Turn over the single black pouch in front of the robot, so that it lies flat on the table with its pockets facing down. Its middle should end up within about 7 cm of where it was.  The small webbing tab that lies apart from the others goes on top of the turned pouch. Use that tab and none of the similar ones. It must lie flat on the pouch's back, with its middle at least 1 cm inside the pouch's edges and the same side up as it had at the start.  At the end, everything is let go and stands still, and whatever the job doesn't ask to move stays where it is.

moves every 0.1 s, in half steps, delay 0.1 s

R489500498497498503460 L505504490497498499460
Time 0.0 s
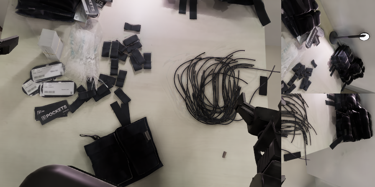C575 R582687299519557580597501476107e545655176 L422658337559557557570499429107e410654230

R479502495495494504460 L510510480495498498460
R471498496495492504460e527496492 L512512474495498498460
R471498496493492505465e531494493 L511512473495498498465e481492466
R475498494493492505478 L513514472494498496478e474490465
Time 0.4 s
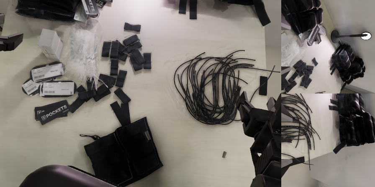C575 R578688297514560578598504480061e547655175 L424659334559557557571496430061e410654228

R473496497495494504488 L508516469493498498489
R473498495495494504500 L511514471493498498500
R482496498e524494496 L508508482
R483496500497494503500e528494496 L507508485497498499500e481490477
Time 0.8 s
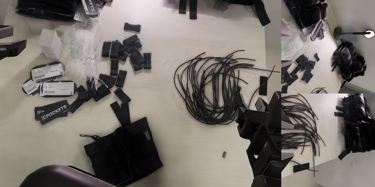C575 R572688296509564576598506483045e549654175 L426661329559558555572492431045e408653222

R482500496494492502500 L510512480495496498500e479488471
R473498497495492504500 L508516469493498498500
R473498497496494506500 L513514472495498498500
R473498497496494506500 L511514473494496496500
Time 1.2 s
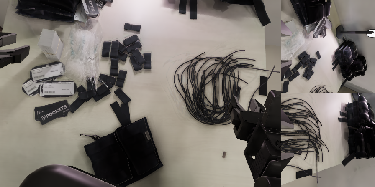C575 R569688295504567574599508487044e552654176 L427663325559559555573488433045e406651217

R471498498494492506500e519496506 L511512473492496496500e485488471
R471498498493492505500e524496506 L511512473492498496500e479484471
R491498499 L504510482
R485498499499496503500 L505510483497498499500
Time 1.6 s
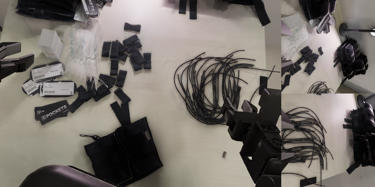C575 R564689294498571571599511491044e555653177 L430665320560559554574484435045e405650212

R479500495495494504500 L511512477495496498500
R475500494493492505500 L514514474492496496500e490486472
R474498499496492506500e518496508 L512512474494498496500e483484472
R474498499496494506500e520496508 L506514470493498498500
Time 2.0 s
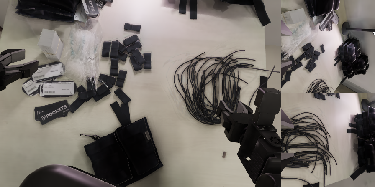C575 R559689292493573568599514495044e556653178 L432667316560559553575480437045e406648208

R482504496492494503500 L507514472493496498500
R477502496493492505500 L512512474495496498500
R487500498 L507508485e484486480
R487502498497496503500 L507510483495498498500e478482480
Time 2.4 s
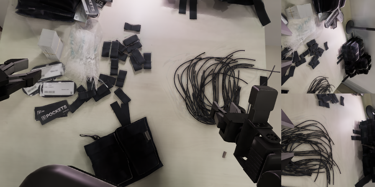C575 R555689291488575564598517499044e558653180 L434669311560560552576476440045e406647203

R480504497495494504500e518496508 L502512476493498498500
R475502496494494506500e521494511 L509514473492496496500
R483504495493494505500 L511514473492496496500
R482504496493494505500 L513512472494496496500e489480474
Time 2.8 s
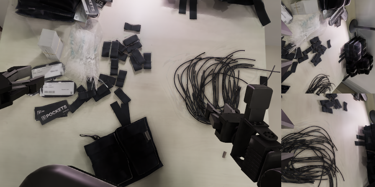C575 R551690290483577561598521501044e561652181 L436672307561561551577472443045e405644199

R479502495493492505500 L512512474494496496500e482478473
R475502496493492505500e519494512 L502516471491498499500
R485500499e525492506 L502510482
R496504499496496501500 L507508483496498499500
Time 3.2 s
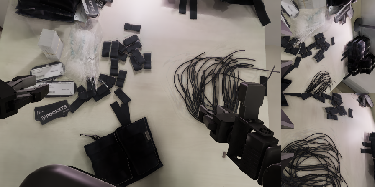C575 R546690289477579556597525505044e562652184 L438674302561562550577467445045e403641195

R486504497495494504500 L511512479495496498500e486480479
R479504495493494505500 L512514474494496496500e483476476
R478504497494494506500e521492511 L506518470490498497500
R478502499494494506500e532488512 L511516471490496495500
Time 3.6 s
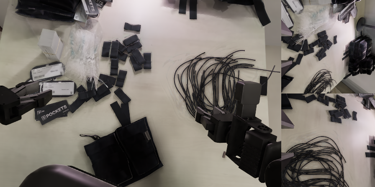C575 R542691288471580552595529508044e565651187 L440676297561562549578463449045e402638191

R490508495492494503500 L512514474492496496500
R482504496495492504500 L512514474494496496500e484474478
R488502496496496501500 L508508482e467472486
R489502498496496501500e526488508 L501516478491498499500
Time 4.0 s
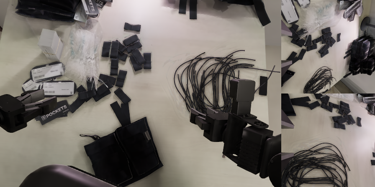C575 R540692287468582548595531510044e568650189 L442678294562562549578459452045e402635188

R482504498494494506500e534484511 L508516476490498497500
R489508493492492503500 L512516474492496496500e490478484
R486506497493492505500 L511516473492496495500e483472483
R482504496493494505500 L508520469490496495500
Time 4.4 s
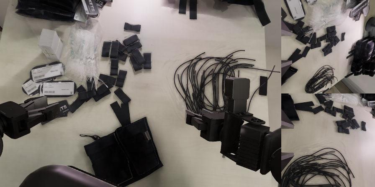C575 R537693287463582543593535513044e572648191 L444680290563562547578455456045e400632185

R480504497493494505500e527484516 L509518473490496497500
R480502497494494506500e540478515 L512516474492496496500e485476488
R494510494492492501500 L512514474492496495500e475472490
R486508497492492503500 L508520469488496496500
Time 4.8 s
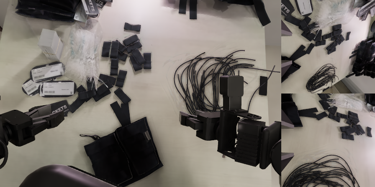C575 R533693286458583537591539515044e576645194 L446683285563563546577450461045e399628183

R480504499494492506500 L509520473490496495500
R478504497494492506500e529478521 L511518473492494495500e484478491
R482506496493492505500e535474521 L511516473490494495500e475472494
R491510493492492501500 L509520467488498496500
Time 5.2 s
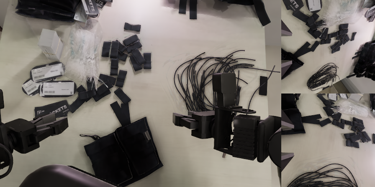C575 R528694285452582531588544518044e578643198 L449686281564563544577445468045e397625181

R490504497494494502500 L506512481494498496500
R487504498495494504500e518482519 L507512483492496496500
R482506496492492507500e523478523 L510516480490496495500e472480504
R487510494491492505500 L513518476489494493500e464474507
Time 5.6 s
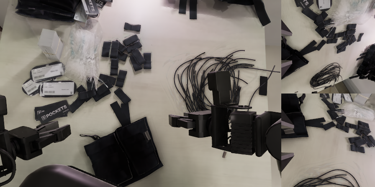C575 R525695284448582525585548520044e581640202 L450688277565563542576441473045e396622180

R484508497491492505500 L509524467488496496500
R480508497491490505500 L513520470487496494500
R487504498495494504500e515480524 L508514482492496495500e477484506
R487504498493494505500e520476527 L507514483492496495500e468482512
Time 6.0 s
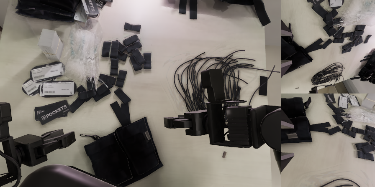C575 R521697283443580517582553522044e582638207 L453691273566563540574436480045e392620180

R492512495491490503500 L509520471488496496500
R484510497489488506500 L512522474487494494500
R480510497490490508500 L513520476487494492500e480490509
R485506499493492505500e505482530 L508516482490494495500e468486518
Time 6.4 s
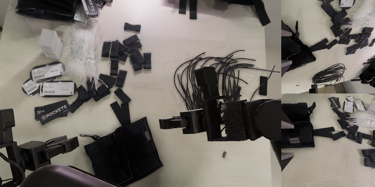C575 R518698282438578507577559524044e583635213 L455694269567563539571431488045e389618181

R486508497491490505500e506478534 L507520478490496495500
R489510498491490505500 L511520477487494492500
R486512497491490505500 L510518481487494492500e487498511
R485510495491490505500 L510516486489494493500e480496516
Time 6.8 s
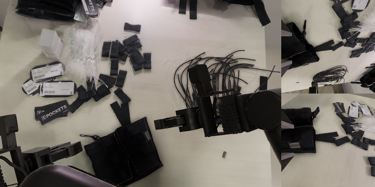C575 R515700281434575498573564525044e583632219 L457697265569563537568427497045e386617183

R489508498491492505500e499480532 L505516483492498496500
R489508500491492505500e500476534 L505514485490496495500
R494510500492492503500 L507514489490494495500
R492510501494492502500 L505514492492496495500e488502513
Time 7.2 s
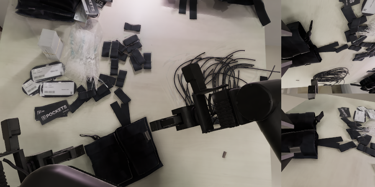C575 R512702280431571490568569525044e581630225 L458700263570562535565425504045e384617185

R493508498495494504500 L507512491492496495500e481498518
R493506498495494504500 L503512490492498496500
R496508499494494502500e492482526 L505510492492498496500
R494506500494494502500e493482528 L504510494495498498500
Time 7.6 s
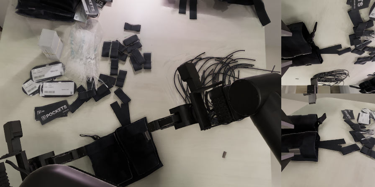C575 R510703279429568484564573525044e579628230 L459702261571562533562423510045e383617186

R500506500 L504506494
R498506501498496501500 L503506497495498498500e491500510
R496506499497496503500 L503506497494496496500e488500513
R494506500495496504500 L502510495495498498500
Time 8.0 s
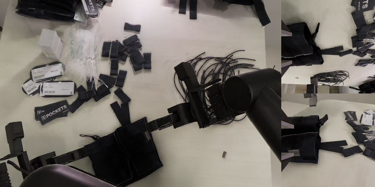C575 R509704279428566479562575525044e577626233 L460703261572561533561422514045e382618187

R496506499494494502500 L504510494492498496500
R496508501496494501500 L503508497492496496500
R496506501497494503500 L503508497495496498500
R496508499494496502500e485486523 L504510494494496496500
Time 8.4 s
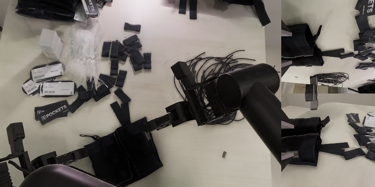C575 R508705279427563474558577524044e574625237 L460705260572561532559421518045e382619189

R496508499494496502500e483486523 L503510497494498496500
R500508500496494501500 L503508497494498496500e493504511
R500506500 L504504499
L501504497
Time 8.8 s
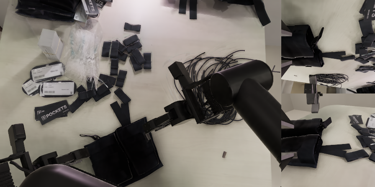C575 R506706278426560470556580523044e571624241 L461706260574560531556420523045e382620189

hold
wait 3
R501504502 L502504499
R501506502 L504506501
R500508500 L504508501
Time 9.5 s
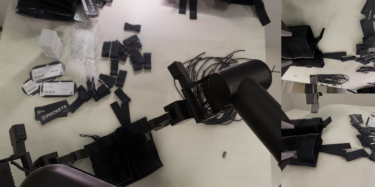C575 R506707279427561470556579523044e570624241 L461707260574560531556420523045e382620190

R500508500 L503508501
R501508497 L503506501
R501508497 L503506503
R499510496 L503508501
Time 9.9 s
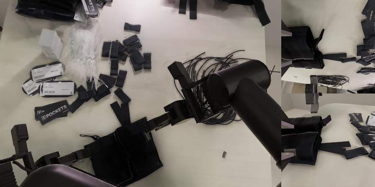C575 R507708279427561470556579524044e570624241 L462708260574560531556420523045e382621190

R499510496 L503508501
R499510496 L503508501
R499508498 L503506501
R499508496 L503506501
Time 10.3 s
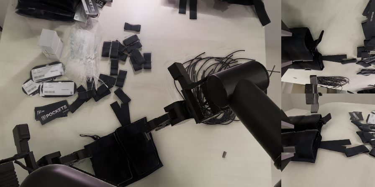C575 R507710279427561470556579524044e569625241 L462710260573560531556420523045e383622191

R499508496 L503506501e495502508
R499510496 L503508501e495502510
R499510498 L502508499
R499508498 L502506499
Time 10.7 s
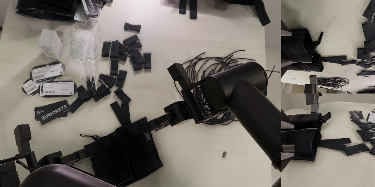C575 R507711279427561470556579524044e568625242 L462711260573560531556420523045e382623192

R499508496 L500506500
R499510496 L500508500
R499510496 L500510500
R499510496 L502508499
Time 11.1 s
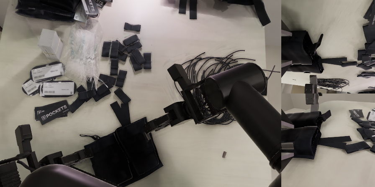C575 R507713279427561470556579524044e567625242 L462713260573560531556420523045e383624193

R499508496 L502506499
R499508496 L501506502
R499510498 L501508502
R499510496 L502508499
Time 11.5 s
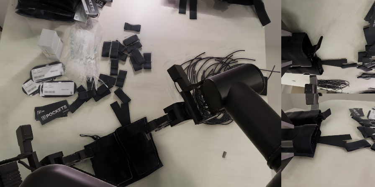C575 R507714279427561470556579524044e566626242 L462714260573560531556420523045e383625193

R499510496 L502508499
R499510496 L500508500
R499508496 L500506500
R499508496 L502506499
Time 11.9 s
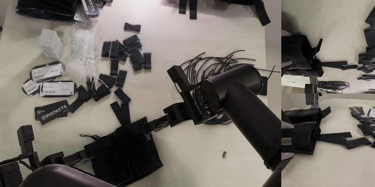C575 R507716279427561470556579524044e564626242 L462716260573560531556420523045e384626193

R499510496 L502508499
R499510496 L501506502
R499508496 L501506502
R497508497 L502508499
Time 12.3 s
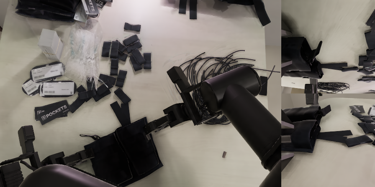C575 R507717279427561470556579524044e563627242 L462717260573560531556420523045e384626194

R499508496 L502508499
R499510496 L502506499
R499510498 L500506500
R499508496 L500508500
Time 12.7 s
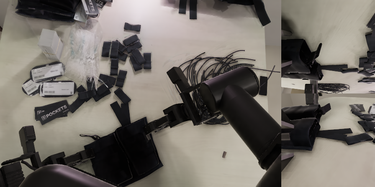C575 R507719279427561470556579524044e562627243 L462719260573560531556420523045e384627194

R499510496 L501508502
R500500500 L500500500
R500500500 L500500500
hold
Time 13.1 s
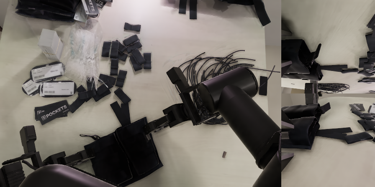C575 R507719279426561470556579524044e561628243 L463719261574560531555420523044e385628195

hold
R497500499 L503500501
R494500496 L505500502
R492500495 L508500504
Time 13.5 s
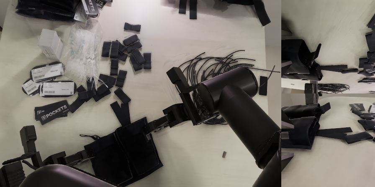C575 R507719279427561470556579524044e561628243 L463719261574560531556420523044e385628195

R490500495 L510500503
R490500495 L510500503
R489500493 L510500503
R491500493 L507500502
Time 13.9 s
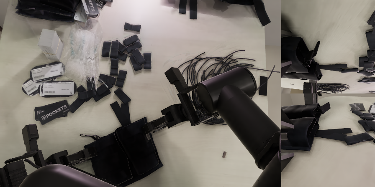C575 R505719279427561470557579524044e561628243 L464719262573560531556420523044e386629195

R492500495 L508500499
R492500495 L509500501
R489500493 L509500501e495502508
R491500493 L507500502e495502508
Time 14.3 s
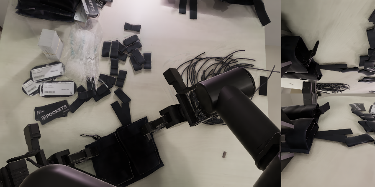C575 R504719279427562470557579524044e561628243 L465719262573560531556420523044e386629195

R492500495 L504500499
R494500494
R494500494
R494500494
R494500494
R494500494
R494500496
R495500485 L510500492
R497500474498500505500 L515500484
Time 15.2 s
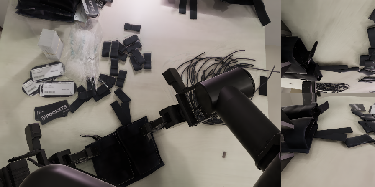C575 R504719278427562471557579524044e562628242 L466719262573560531556420523044e385629195

R497484474508498510500 L515482484511504502500
R494468479522496513500 L510466486524508508500
R495456487529498515500 L509454495529510509500
R498456490531500514500 L511452496529510509500
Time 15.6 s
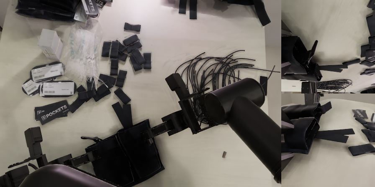C575 R505716275425561476553578533045e573629234 L467716261571561536562422511045e385626192

R500458487531502514500 L510452498529514509500
R500460487530502513500 L510454498529516509500
R501462485530504513500 L508456504531516508500
R501464485531506510500 L510458503531518508500
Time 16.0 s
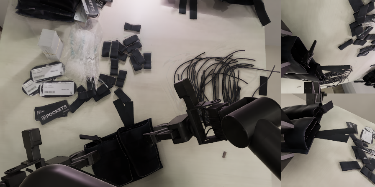C575 R506709274419559492548572550045e586628221 L467708261569559542569428488045e383621190

R502468482531508508500 L508460505529520509500
R503468484531508508500 L509462507528520507500
R502470482530510506500 L508464510530522506500
R502472482532510506500 L508468510532522507500
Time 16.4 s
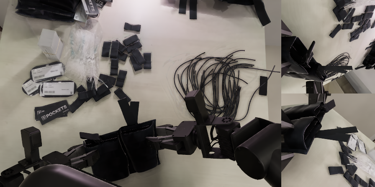C575 R508702272417555511548561563045e594627207 L467701263571555545570439463045e379618191

R502476482531510504500e514500427 L507470512532522507500
R500478483530512502500e509502431 L507472512530524506500
R498480484532514501500 L507476514532524506500
R500482481532514501500 L506478517533524503500
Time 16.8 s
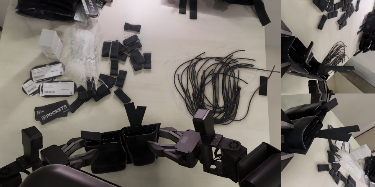C575 R509698271419549532554544572045e597626194 L468696266575549545566456439045e376617195

R497486480530514500500 L506484517531522504500
R497492480528514496500 L504486518532522506500
R496494482530514495500 L505490519533522503500
R496494482530514495500 L505492519532522501500e507522512
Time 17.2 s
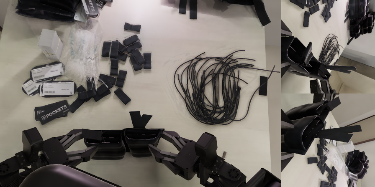C575 R510695269425541552564524573045e597626184 L468693270580541544556475421045e374619200

R496500482528514494500 L507496519532520501500e512526510
R496504482529512492500 L506496521534518500500
R495506487528512490500 L506500521532516499500
R494508489524512491500 L505502519529514498500
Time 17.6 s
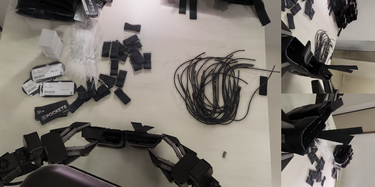C575 R510694267435530570573500568045e594629179 L469692274586530540543499409045e376624203

R495506491515508495500 L505502513521510499500
R495506493515506495500 L504504511518508498500
R496504495518506491500 L503504509521508499500
R496508495518506491500 L503506509521508499500
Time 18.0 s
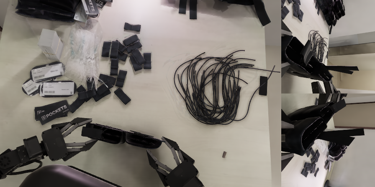C575 R510695266441525577577489563045e591632177 L470693276589524539537512408045e378629207

R497504497511502496500 L505504507512504498500
R497504499511504496500 L505504507512504498500
R497500499516504492500 L505504507516506498500
R497504499514504493500 L503504509518506498500
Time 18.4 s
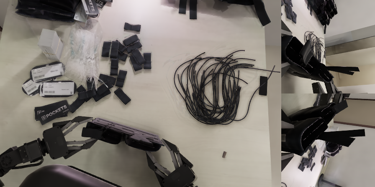C575 R510696265445519581578479558045e589634177 L470694278591519538533522408045e380633209

R498502501513504495500e484514491 L505502507514504497500
R498502501512504493500e482514492 L505504507512502498500
R498504501514504493500 L504504505516502498500
R499506503514502493500 L504504505516502498500
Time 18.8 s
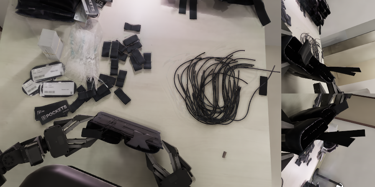C575 R510697265448514585579469553045e586637176 L470695279592513537531532410045e383636212

R499504503514502493500 L503504508516502496500
R499500503509502497500 L502502506509502497500
R499502503509502497500 L502504506510500498500
R501504502512502493500 L503506503514500497500
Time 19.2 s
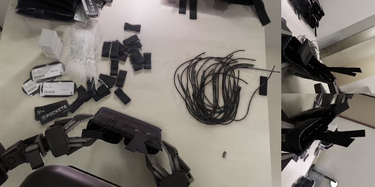C575 R510698265451509586578461549045e583639176 L471696280593508537531540413045e386640214

R499506503512502493500 L502508506514500497500
R499506503512500493500 L503506508515500499500
R499504503511500494500 L502504506512500498500
R499500503506500498500 L501500504506500498500
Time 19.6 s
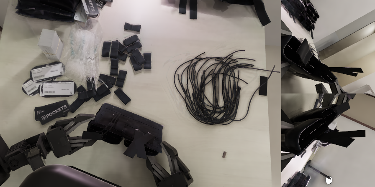C575 R510699265452504588577453544045e581641177 L471697280593503537531547418045e390643216

R499498504 L501498504
R499496503
R499496504
R499498504
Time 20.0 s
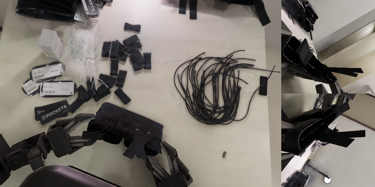C575 R510700265452503588577453543045e581641177 L471697280593503537531548418045e391644217

R501498502
hold
hold
hold
R505490502497492497511
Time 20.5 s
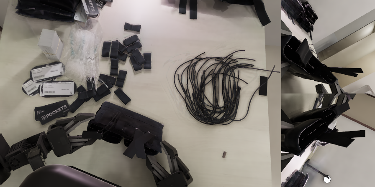C575 R510699266452503588577453543045e582640178 L471697280593502537532549419045e391644217

R510482503494486496511
R510484511490478495512
R505496513485472493507
R499498515486470490500
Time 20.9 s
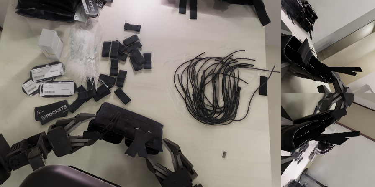C575 R510697266440510579568454557057e586637179 L471697280593502537531549418046e391644217

R491500512486468490500
R487500511485470493495
R489500510487472492495
R494500506492484495500
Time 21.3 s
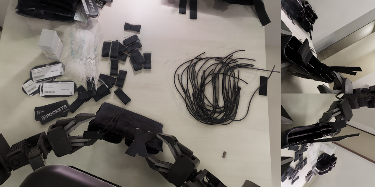C575 R507698268424522561549458576057e590634185 L471697280593502537531549418046e391644217

R494502506492484495492
R487506498487474494493
R494500506492482495495
R501502504495494498490
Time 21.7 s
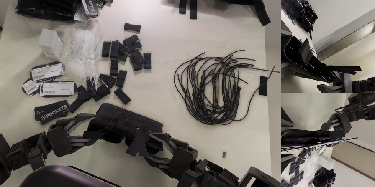C575 R505698268417530546534462586050e591633189 L471697280593502537531549418046e391644217

R498504494496496499491
R499504492497498499489
R500504494500500500492
R500504494498500501493
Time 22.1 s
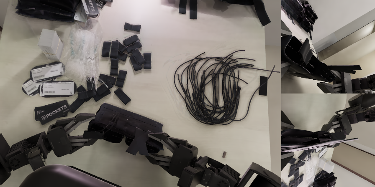C575 R505698268416531544532463587040e592633191 L471697280593502537531549418045e391644217

R500506494498500501495
R500506494
R500506494
R498506494497500499507
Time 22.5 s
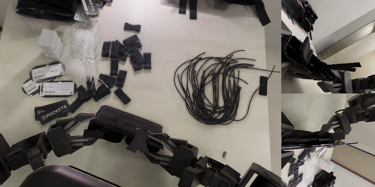C575 R505698268416530544532463587038e592633190 L471697280593502537531549418045e391644217

R498506494
R501504496
R501504496
R501504496
R501504496
R499504496 L483488506500500500509
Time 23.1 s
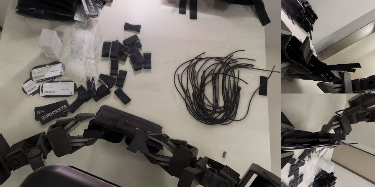C575 R505698267416531544532463587038e592633190 L471697280593502537531549418045e390643217

R499502498 L466474512500500500509
R501504497 L444448520500500500506
R501504497 L430432523
R502504499 L425424523
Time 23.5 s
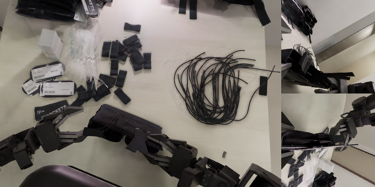C575 R504698267415531544532464588038e592633190 L461687285593501538533548419054e382636217

R503502501 L429424515
R503502501 L438426512
R503502501 L446432509
L469464503e476464494
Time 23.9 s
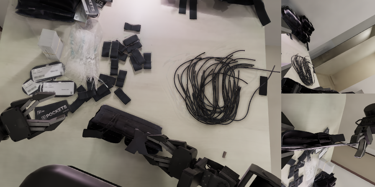C575 R504698267415531543532464588038e592633190 L449672289593501538533548419054e371626218

L492494495e497492491
hold
hold
hold
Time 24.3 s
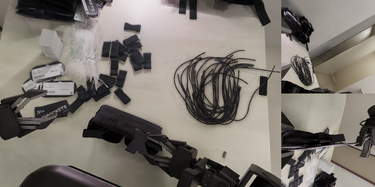C575 R504698267415531543532464588038e592632190 L447670289593502537532548418054e369622218

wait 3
R498496490514500493500
R494490477528500488500
R489490470531500487500
R486492473531500487500
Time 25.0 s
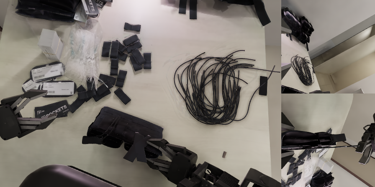C575 R504699264418532548528450582037e593631188 L447670289593502537531548418054e369622217

R487492475531498485500
R487492477530498483500
R487492481530496483500
R487494481530496483500
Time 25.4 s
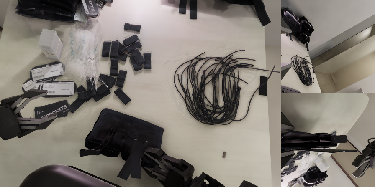C575 R503700258422533554518429569036e594630183 L447670289593502537531548418054e369622217

R490496484529496481500
R488498485529494481500
R490500489530494483500
R490502491528494483500
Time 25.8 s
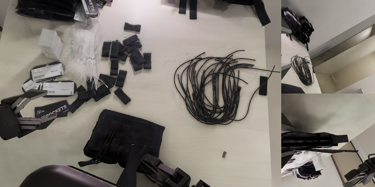C575 R502702255426533558502414552036e594629180 L447670289593502537531548418054e369622217

R491506493527492482500
R491506493530492483500
R490510495531492485500
R492518496529490485500
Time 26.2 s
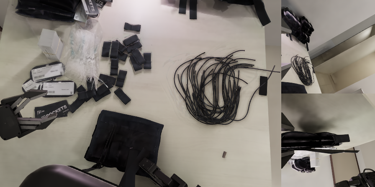C575 R502705253428532562486406531036e593631179 L447670289593502537531548418054e369622217

R493522498529490487500
R494526500530490489500
R489514504506496498514
R489498510481502505510
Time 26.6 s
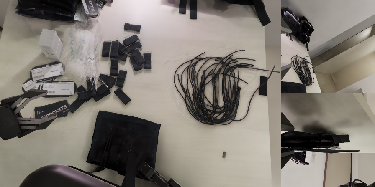C575 R502711252427528563475404513038e590634179 L447670289593502537531548418054e369622217

R483490519477500496522
R482494528481500482517
R480502526481498477521e495508508
R478508523481498477513e488514513
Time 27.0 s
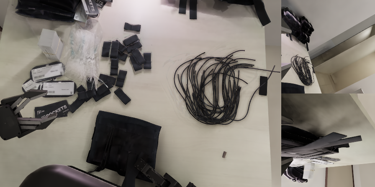C575 R500714254432546557465411530062e590634181 L447670289593502537531548418054e369622217

R483510519481500477511
R488508515481500477506
R502502512481498477500
R515502505482498479500
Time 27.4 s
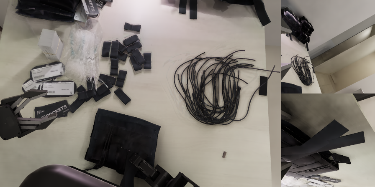C575 R499718255443567547449426544074e588636184 L447670289593502537531548418054e369622217

R512500504489498487500
R508498505495500493500
R510496503495500493500
R511498502494500494500
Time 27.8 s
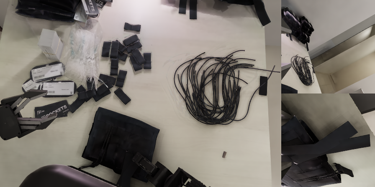C575 R502720255450577541442436550075e589636186 L447670289593502537531548418054e369622217

R511496502495498493500
R513496502495498493500
R511496502496498495500
R504494505
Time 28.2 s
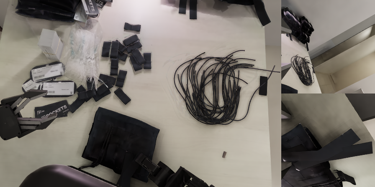C575 R505720254455581537438442553075e589635186 L447670289593502537531548418054e369622217

R498494507
R496494506
R496494506
R496494506
R496494506
R498494505
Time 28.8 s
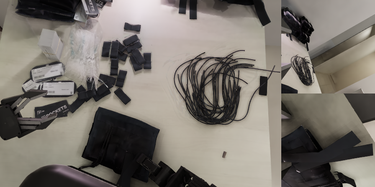C575 R505720254456582536437443553075e589635187 L447670289593502537531548418054e369622217

R498494505
R497496503
R498498501
hold
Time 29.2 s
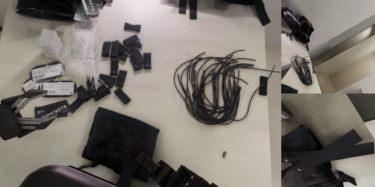C575 R505720254455582536437442552075e590634187 L447670289593502537531548418054e369622217

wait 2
R532480512501496491500
R565458526504490482500
R577462542506492481469
R569478543505494483469
R562486537503494484479
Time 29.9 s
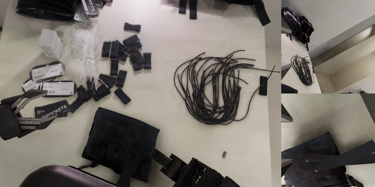C575 R516714259462585535429448547058e595629189 L447670289593502537531548418054e369622217

R566490540503494486494
R569492543502494487500
R567494544502496487500
R567494544504496488500
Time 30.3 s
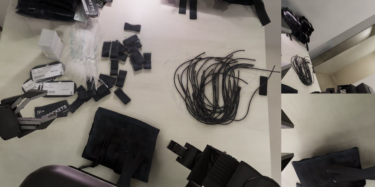C575 R527712266468588534422455543045e598625192 L447670289593502537531548418054e369622217

R568496541502496489500
R566496542502498489500
R565496544502498489500
R565498544502496489500
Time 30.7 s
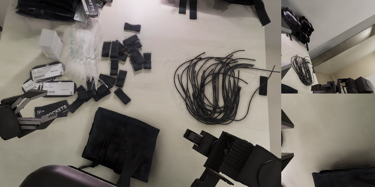C575 R540711274473590534417460539045e600621196 L447670289593502537531548418054e369622217

R563496545503496490500
R563498545503496490500
R566498546502496489500
R563498545502496489500
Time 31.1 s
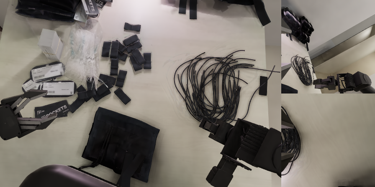C575 R552711282478591534413465536045e601619201 L447670289593502537531548418054e369622217

R561498546505496490500
R563500545502496489500
R562502541502498489500
R561502544503496490500e492500526
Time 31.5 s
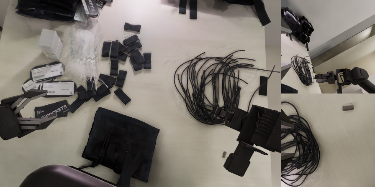C575 R564710291483592535410471532045e601617206 L447670289593502537531548418054e369622217

R563506539500496489500
R561502544502498489500
R559502545502496489500
R562506541502494489500
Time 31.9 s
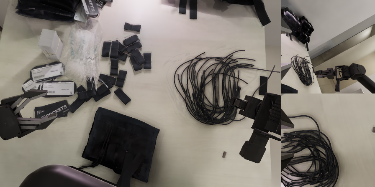C575 R576711299489593536407478528045e599616213 L447670289593502537531548418054e369622217

R561506540502496489500
R561508540502496487500
R557510539501494485500
R551510535502494487500
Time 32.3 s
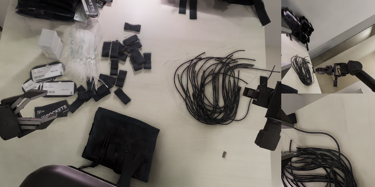C575 R588713307495593537404485524045e596615220 L447670289593502537531548418054e369622217

R534506524501496491500
R530510517501498491500
R527512516501496491500
R524512513501496491500
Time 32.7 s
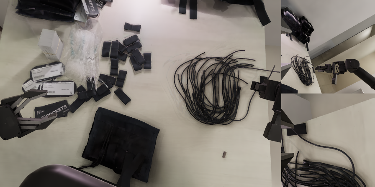C575 R594715312500592538402491520045e593615226 L447670289593502537531548418054e369622217

R519510512501498491500
R516510509500498494500
R513508508501498496500
R515506507500498494500
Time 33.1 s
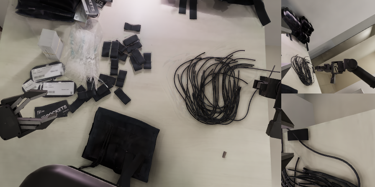C575 R598717314503592539402496518045e590615229 L447670289593502537531548418054e369622217

R515506507500498494500
R513506508
R512504504
R506502500
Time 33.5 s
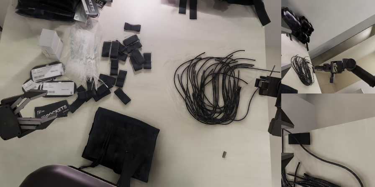C575 R600718316505592539401498517045e589616231 L447670289593502537531548418054e369622217

R504500501
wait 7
R502506499
R502512499
R499512498
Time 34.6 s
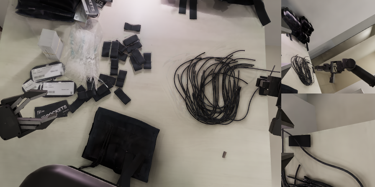C575 R601718316506592539401499517045e588616232 L447670289593502537531548418054e369622217

R499514496
R499516496
R498514494
R498514494
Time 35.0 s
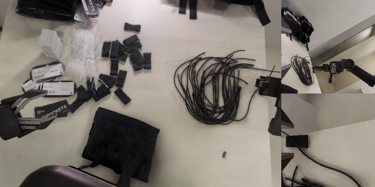C575 R601720316506592539401499517045e586617233 L447670289593502537531548418054e369622217

R499516496
R499514496
R499512496
R499510496
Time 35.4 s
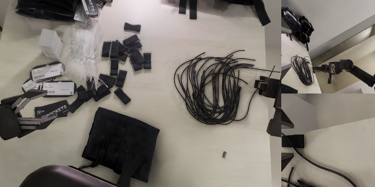C575 R601722316506592539401499517045e585618234 L447670289593502537531548418054e369622217

R497512497
R497510497
R499510496
R499510496
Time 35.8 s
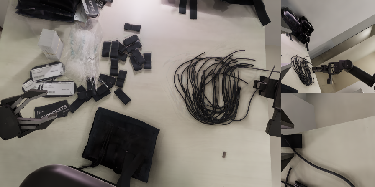C575 R601724316506592539401499517045e584618234 L447670289593502537531548418054e369622217

R499510496
R499510496
R500500500
R500500500500500500500
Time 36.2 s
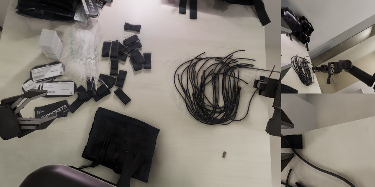C575 R601724317505592540401498517045e583619235 L447670289593502537531548418054e369622217

hold
hold
R499500496
hold
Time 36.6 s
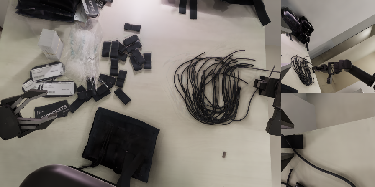C575 R601724317506591540401499517045e583619235 L447670289593502537531548418054e369622217

R499500498500500500471
R498500501500500500471
R499500498500500500481
R497502497499500503494
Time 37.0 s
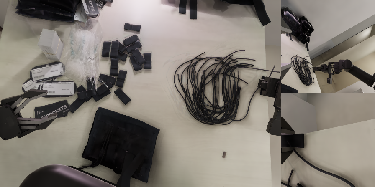C575 R602723317506591540402499517022e583618235 L447670289593502537531548418054e369622217

R495502498499500503495
R495502498500500500495
R495502498500500500504
R495502498
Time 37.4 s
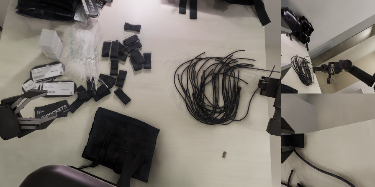C575 R602723317506591540402499517022e583618235 L447670289593502537531548418054e369622217

R496502499
R496502499
R496502499
R496502499
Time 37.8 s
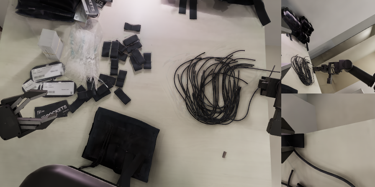C575 R602723317506591540402499517022e585618233 L447670289593502537531548418054e369622217

R496502499
R496502499
R480468480
R462436460
R457436464503494501500
R450456469502492499500
R445468471500492500500
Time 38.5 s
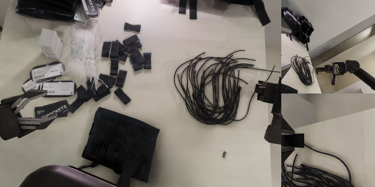C575 R594714310505592540401498516022e595615223 L447670289593502537531548418054e369622217

R444472474502492499500
R442476474502492499500
R440480475502490499500
R441480477502490499500
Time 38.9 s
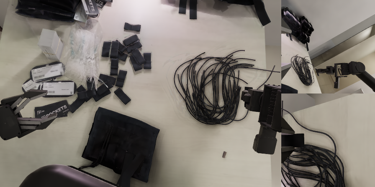C575 R581710304502592540400498509022e598614217 L447670289593502537531548418054e369622217

R437482478502492499500
R437484480502494499500
R437486480503494501500
R437486480502492499500
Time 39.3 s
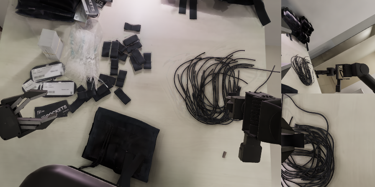C575 R568707299500592540400498503022e599615215 L447670289593502537531548418054e369622217

R437488480500492500500
R433488480500494500500
R431490480502494499500
R429492481503492501500
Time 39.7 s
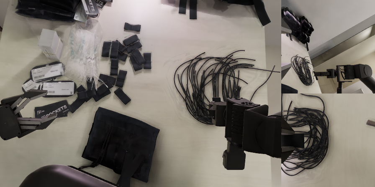C575 R555705294498592540400499498022e598617214 L447670289593502537531548418054e369622217

R431494480500492500500
R431494480500494500500
R429494481502494499500
R431496480500492500500
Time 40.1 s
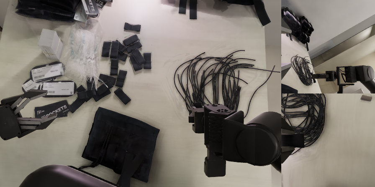C575 R540704290496592540400499493022e595620216 L447670289593502537531548418054e369622217

R429496479501492502500
R432496482502494499500
R431498480500494500500
R427498482501492502500
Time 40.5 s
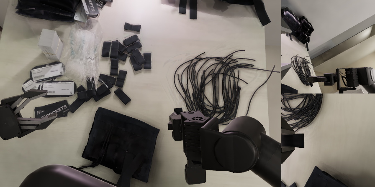C575 R526703286494592540401499488022e591624219 L447670289593502537531548418054e369622217

R432498482502492499500
R432500482502492499500
R430500483500492500500
R433500484500492500500
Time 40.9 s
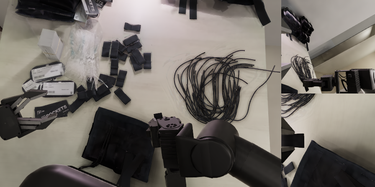C575 R512704282491592539402498482022e585629222 L447670289593502537531548418054e369622217

R433504484500490500500
R435508485502490499500e459526511
R442508487502492499500e461524510
R462504490500496500500
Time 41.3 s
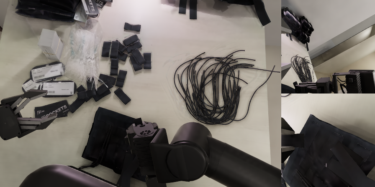C575 R496705278487592538403497474022e576633226 L447670289593502537531548418054e369622217

R475510496501496497500
R480516497501496497500
R478516493500494500500
R484514497
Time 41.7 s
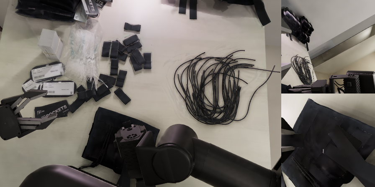C575 R490707277486592537404497471022e572636227 L447670289593502537531548418054e369622217

R489512500
R491508499501498497500
R491508499
R491508499502498499500
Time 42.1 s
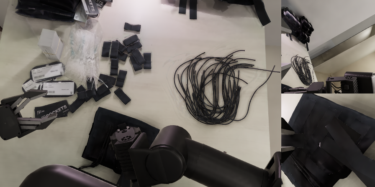C575 R488709276486592537405498469022e570637228 L447670289593502537531548418054e369622217

R491508499
R496506501
hold
R503500503
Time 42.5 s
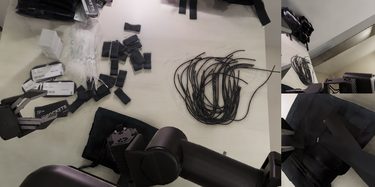C575 R486711276485592537405497468022e568637228 L447670289593502537531548418054e369622217

R503498503
R503498503
hold
hold
hold
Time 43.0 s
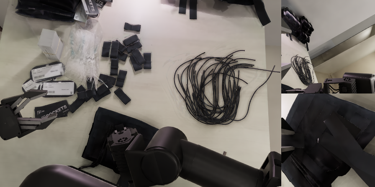C575 R486711276485592538405498468022e568637228 L447670289593502537531548418054e369622217

hold
R501506502
R501512502
R502514499
R499514498
R499514498
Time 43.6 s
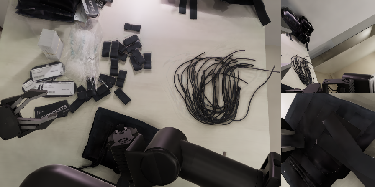C575 R487713276486591538405498468022e568638228 L447670289593502537531548418054e369622217

R497510499
R497504499
R497502499
hold
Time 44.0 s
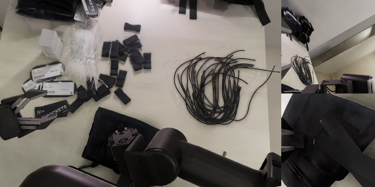C575 R487714276486591538405498468022e568638228 L447670289593502537531548418054e369622217

R499502498500498500527
R499502498500498500527
R500502500500500500519
R500500500500500500505
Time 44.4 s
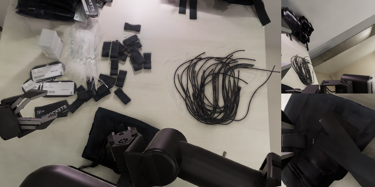C575 R487714276485591538405498468045e568638228 L447670289593502537531548418054e369622217

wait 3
R500494500
R500488500
R513452495
R530420494
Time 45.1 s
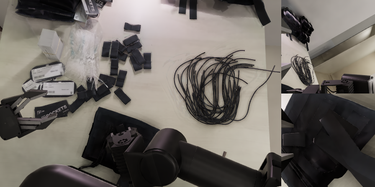C575 R487712275485592537405498468047e569637227 L447670289593502537531548418054e369622217

R546412492
R558418485
R567428480
R570432481
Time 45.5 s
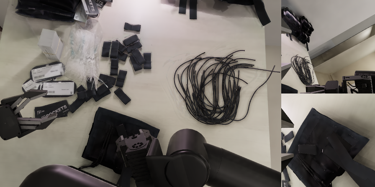C575 R496696271485592537405498468047e580631224 L447670289593502537531548418054e369622217

R573434480
R577436477
R547462489
R515486501
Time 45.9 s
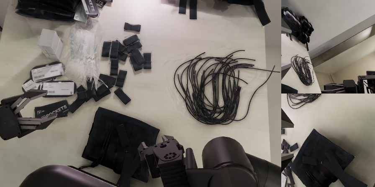C575 R511683266486592538405498468047e592624217 L447670289593502537531548418054e369622217

R501496502
hold
hold
hold
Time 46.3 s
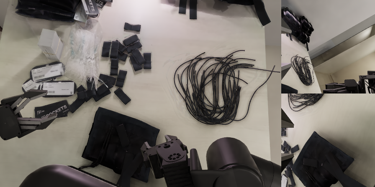C575 R511683266485591538405498468047e593623217 L447670289593502537531548418054e369622217

hold
hold
hold
hold
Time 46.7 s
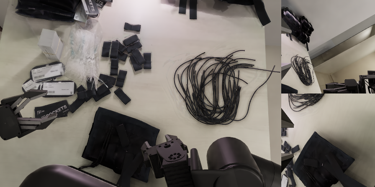C575 R511683266485591538405498468047e593623217 L447670289593502537531548418054e369622217

hold
hold
hold
hold
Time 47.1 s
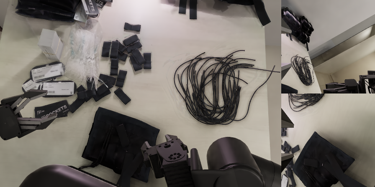C575 R511683266485591538405498468047e593623217 L447670289593502537531548418054e369622217

done
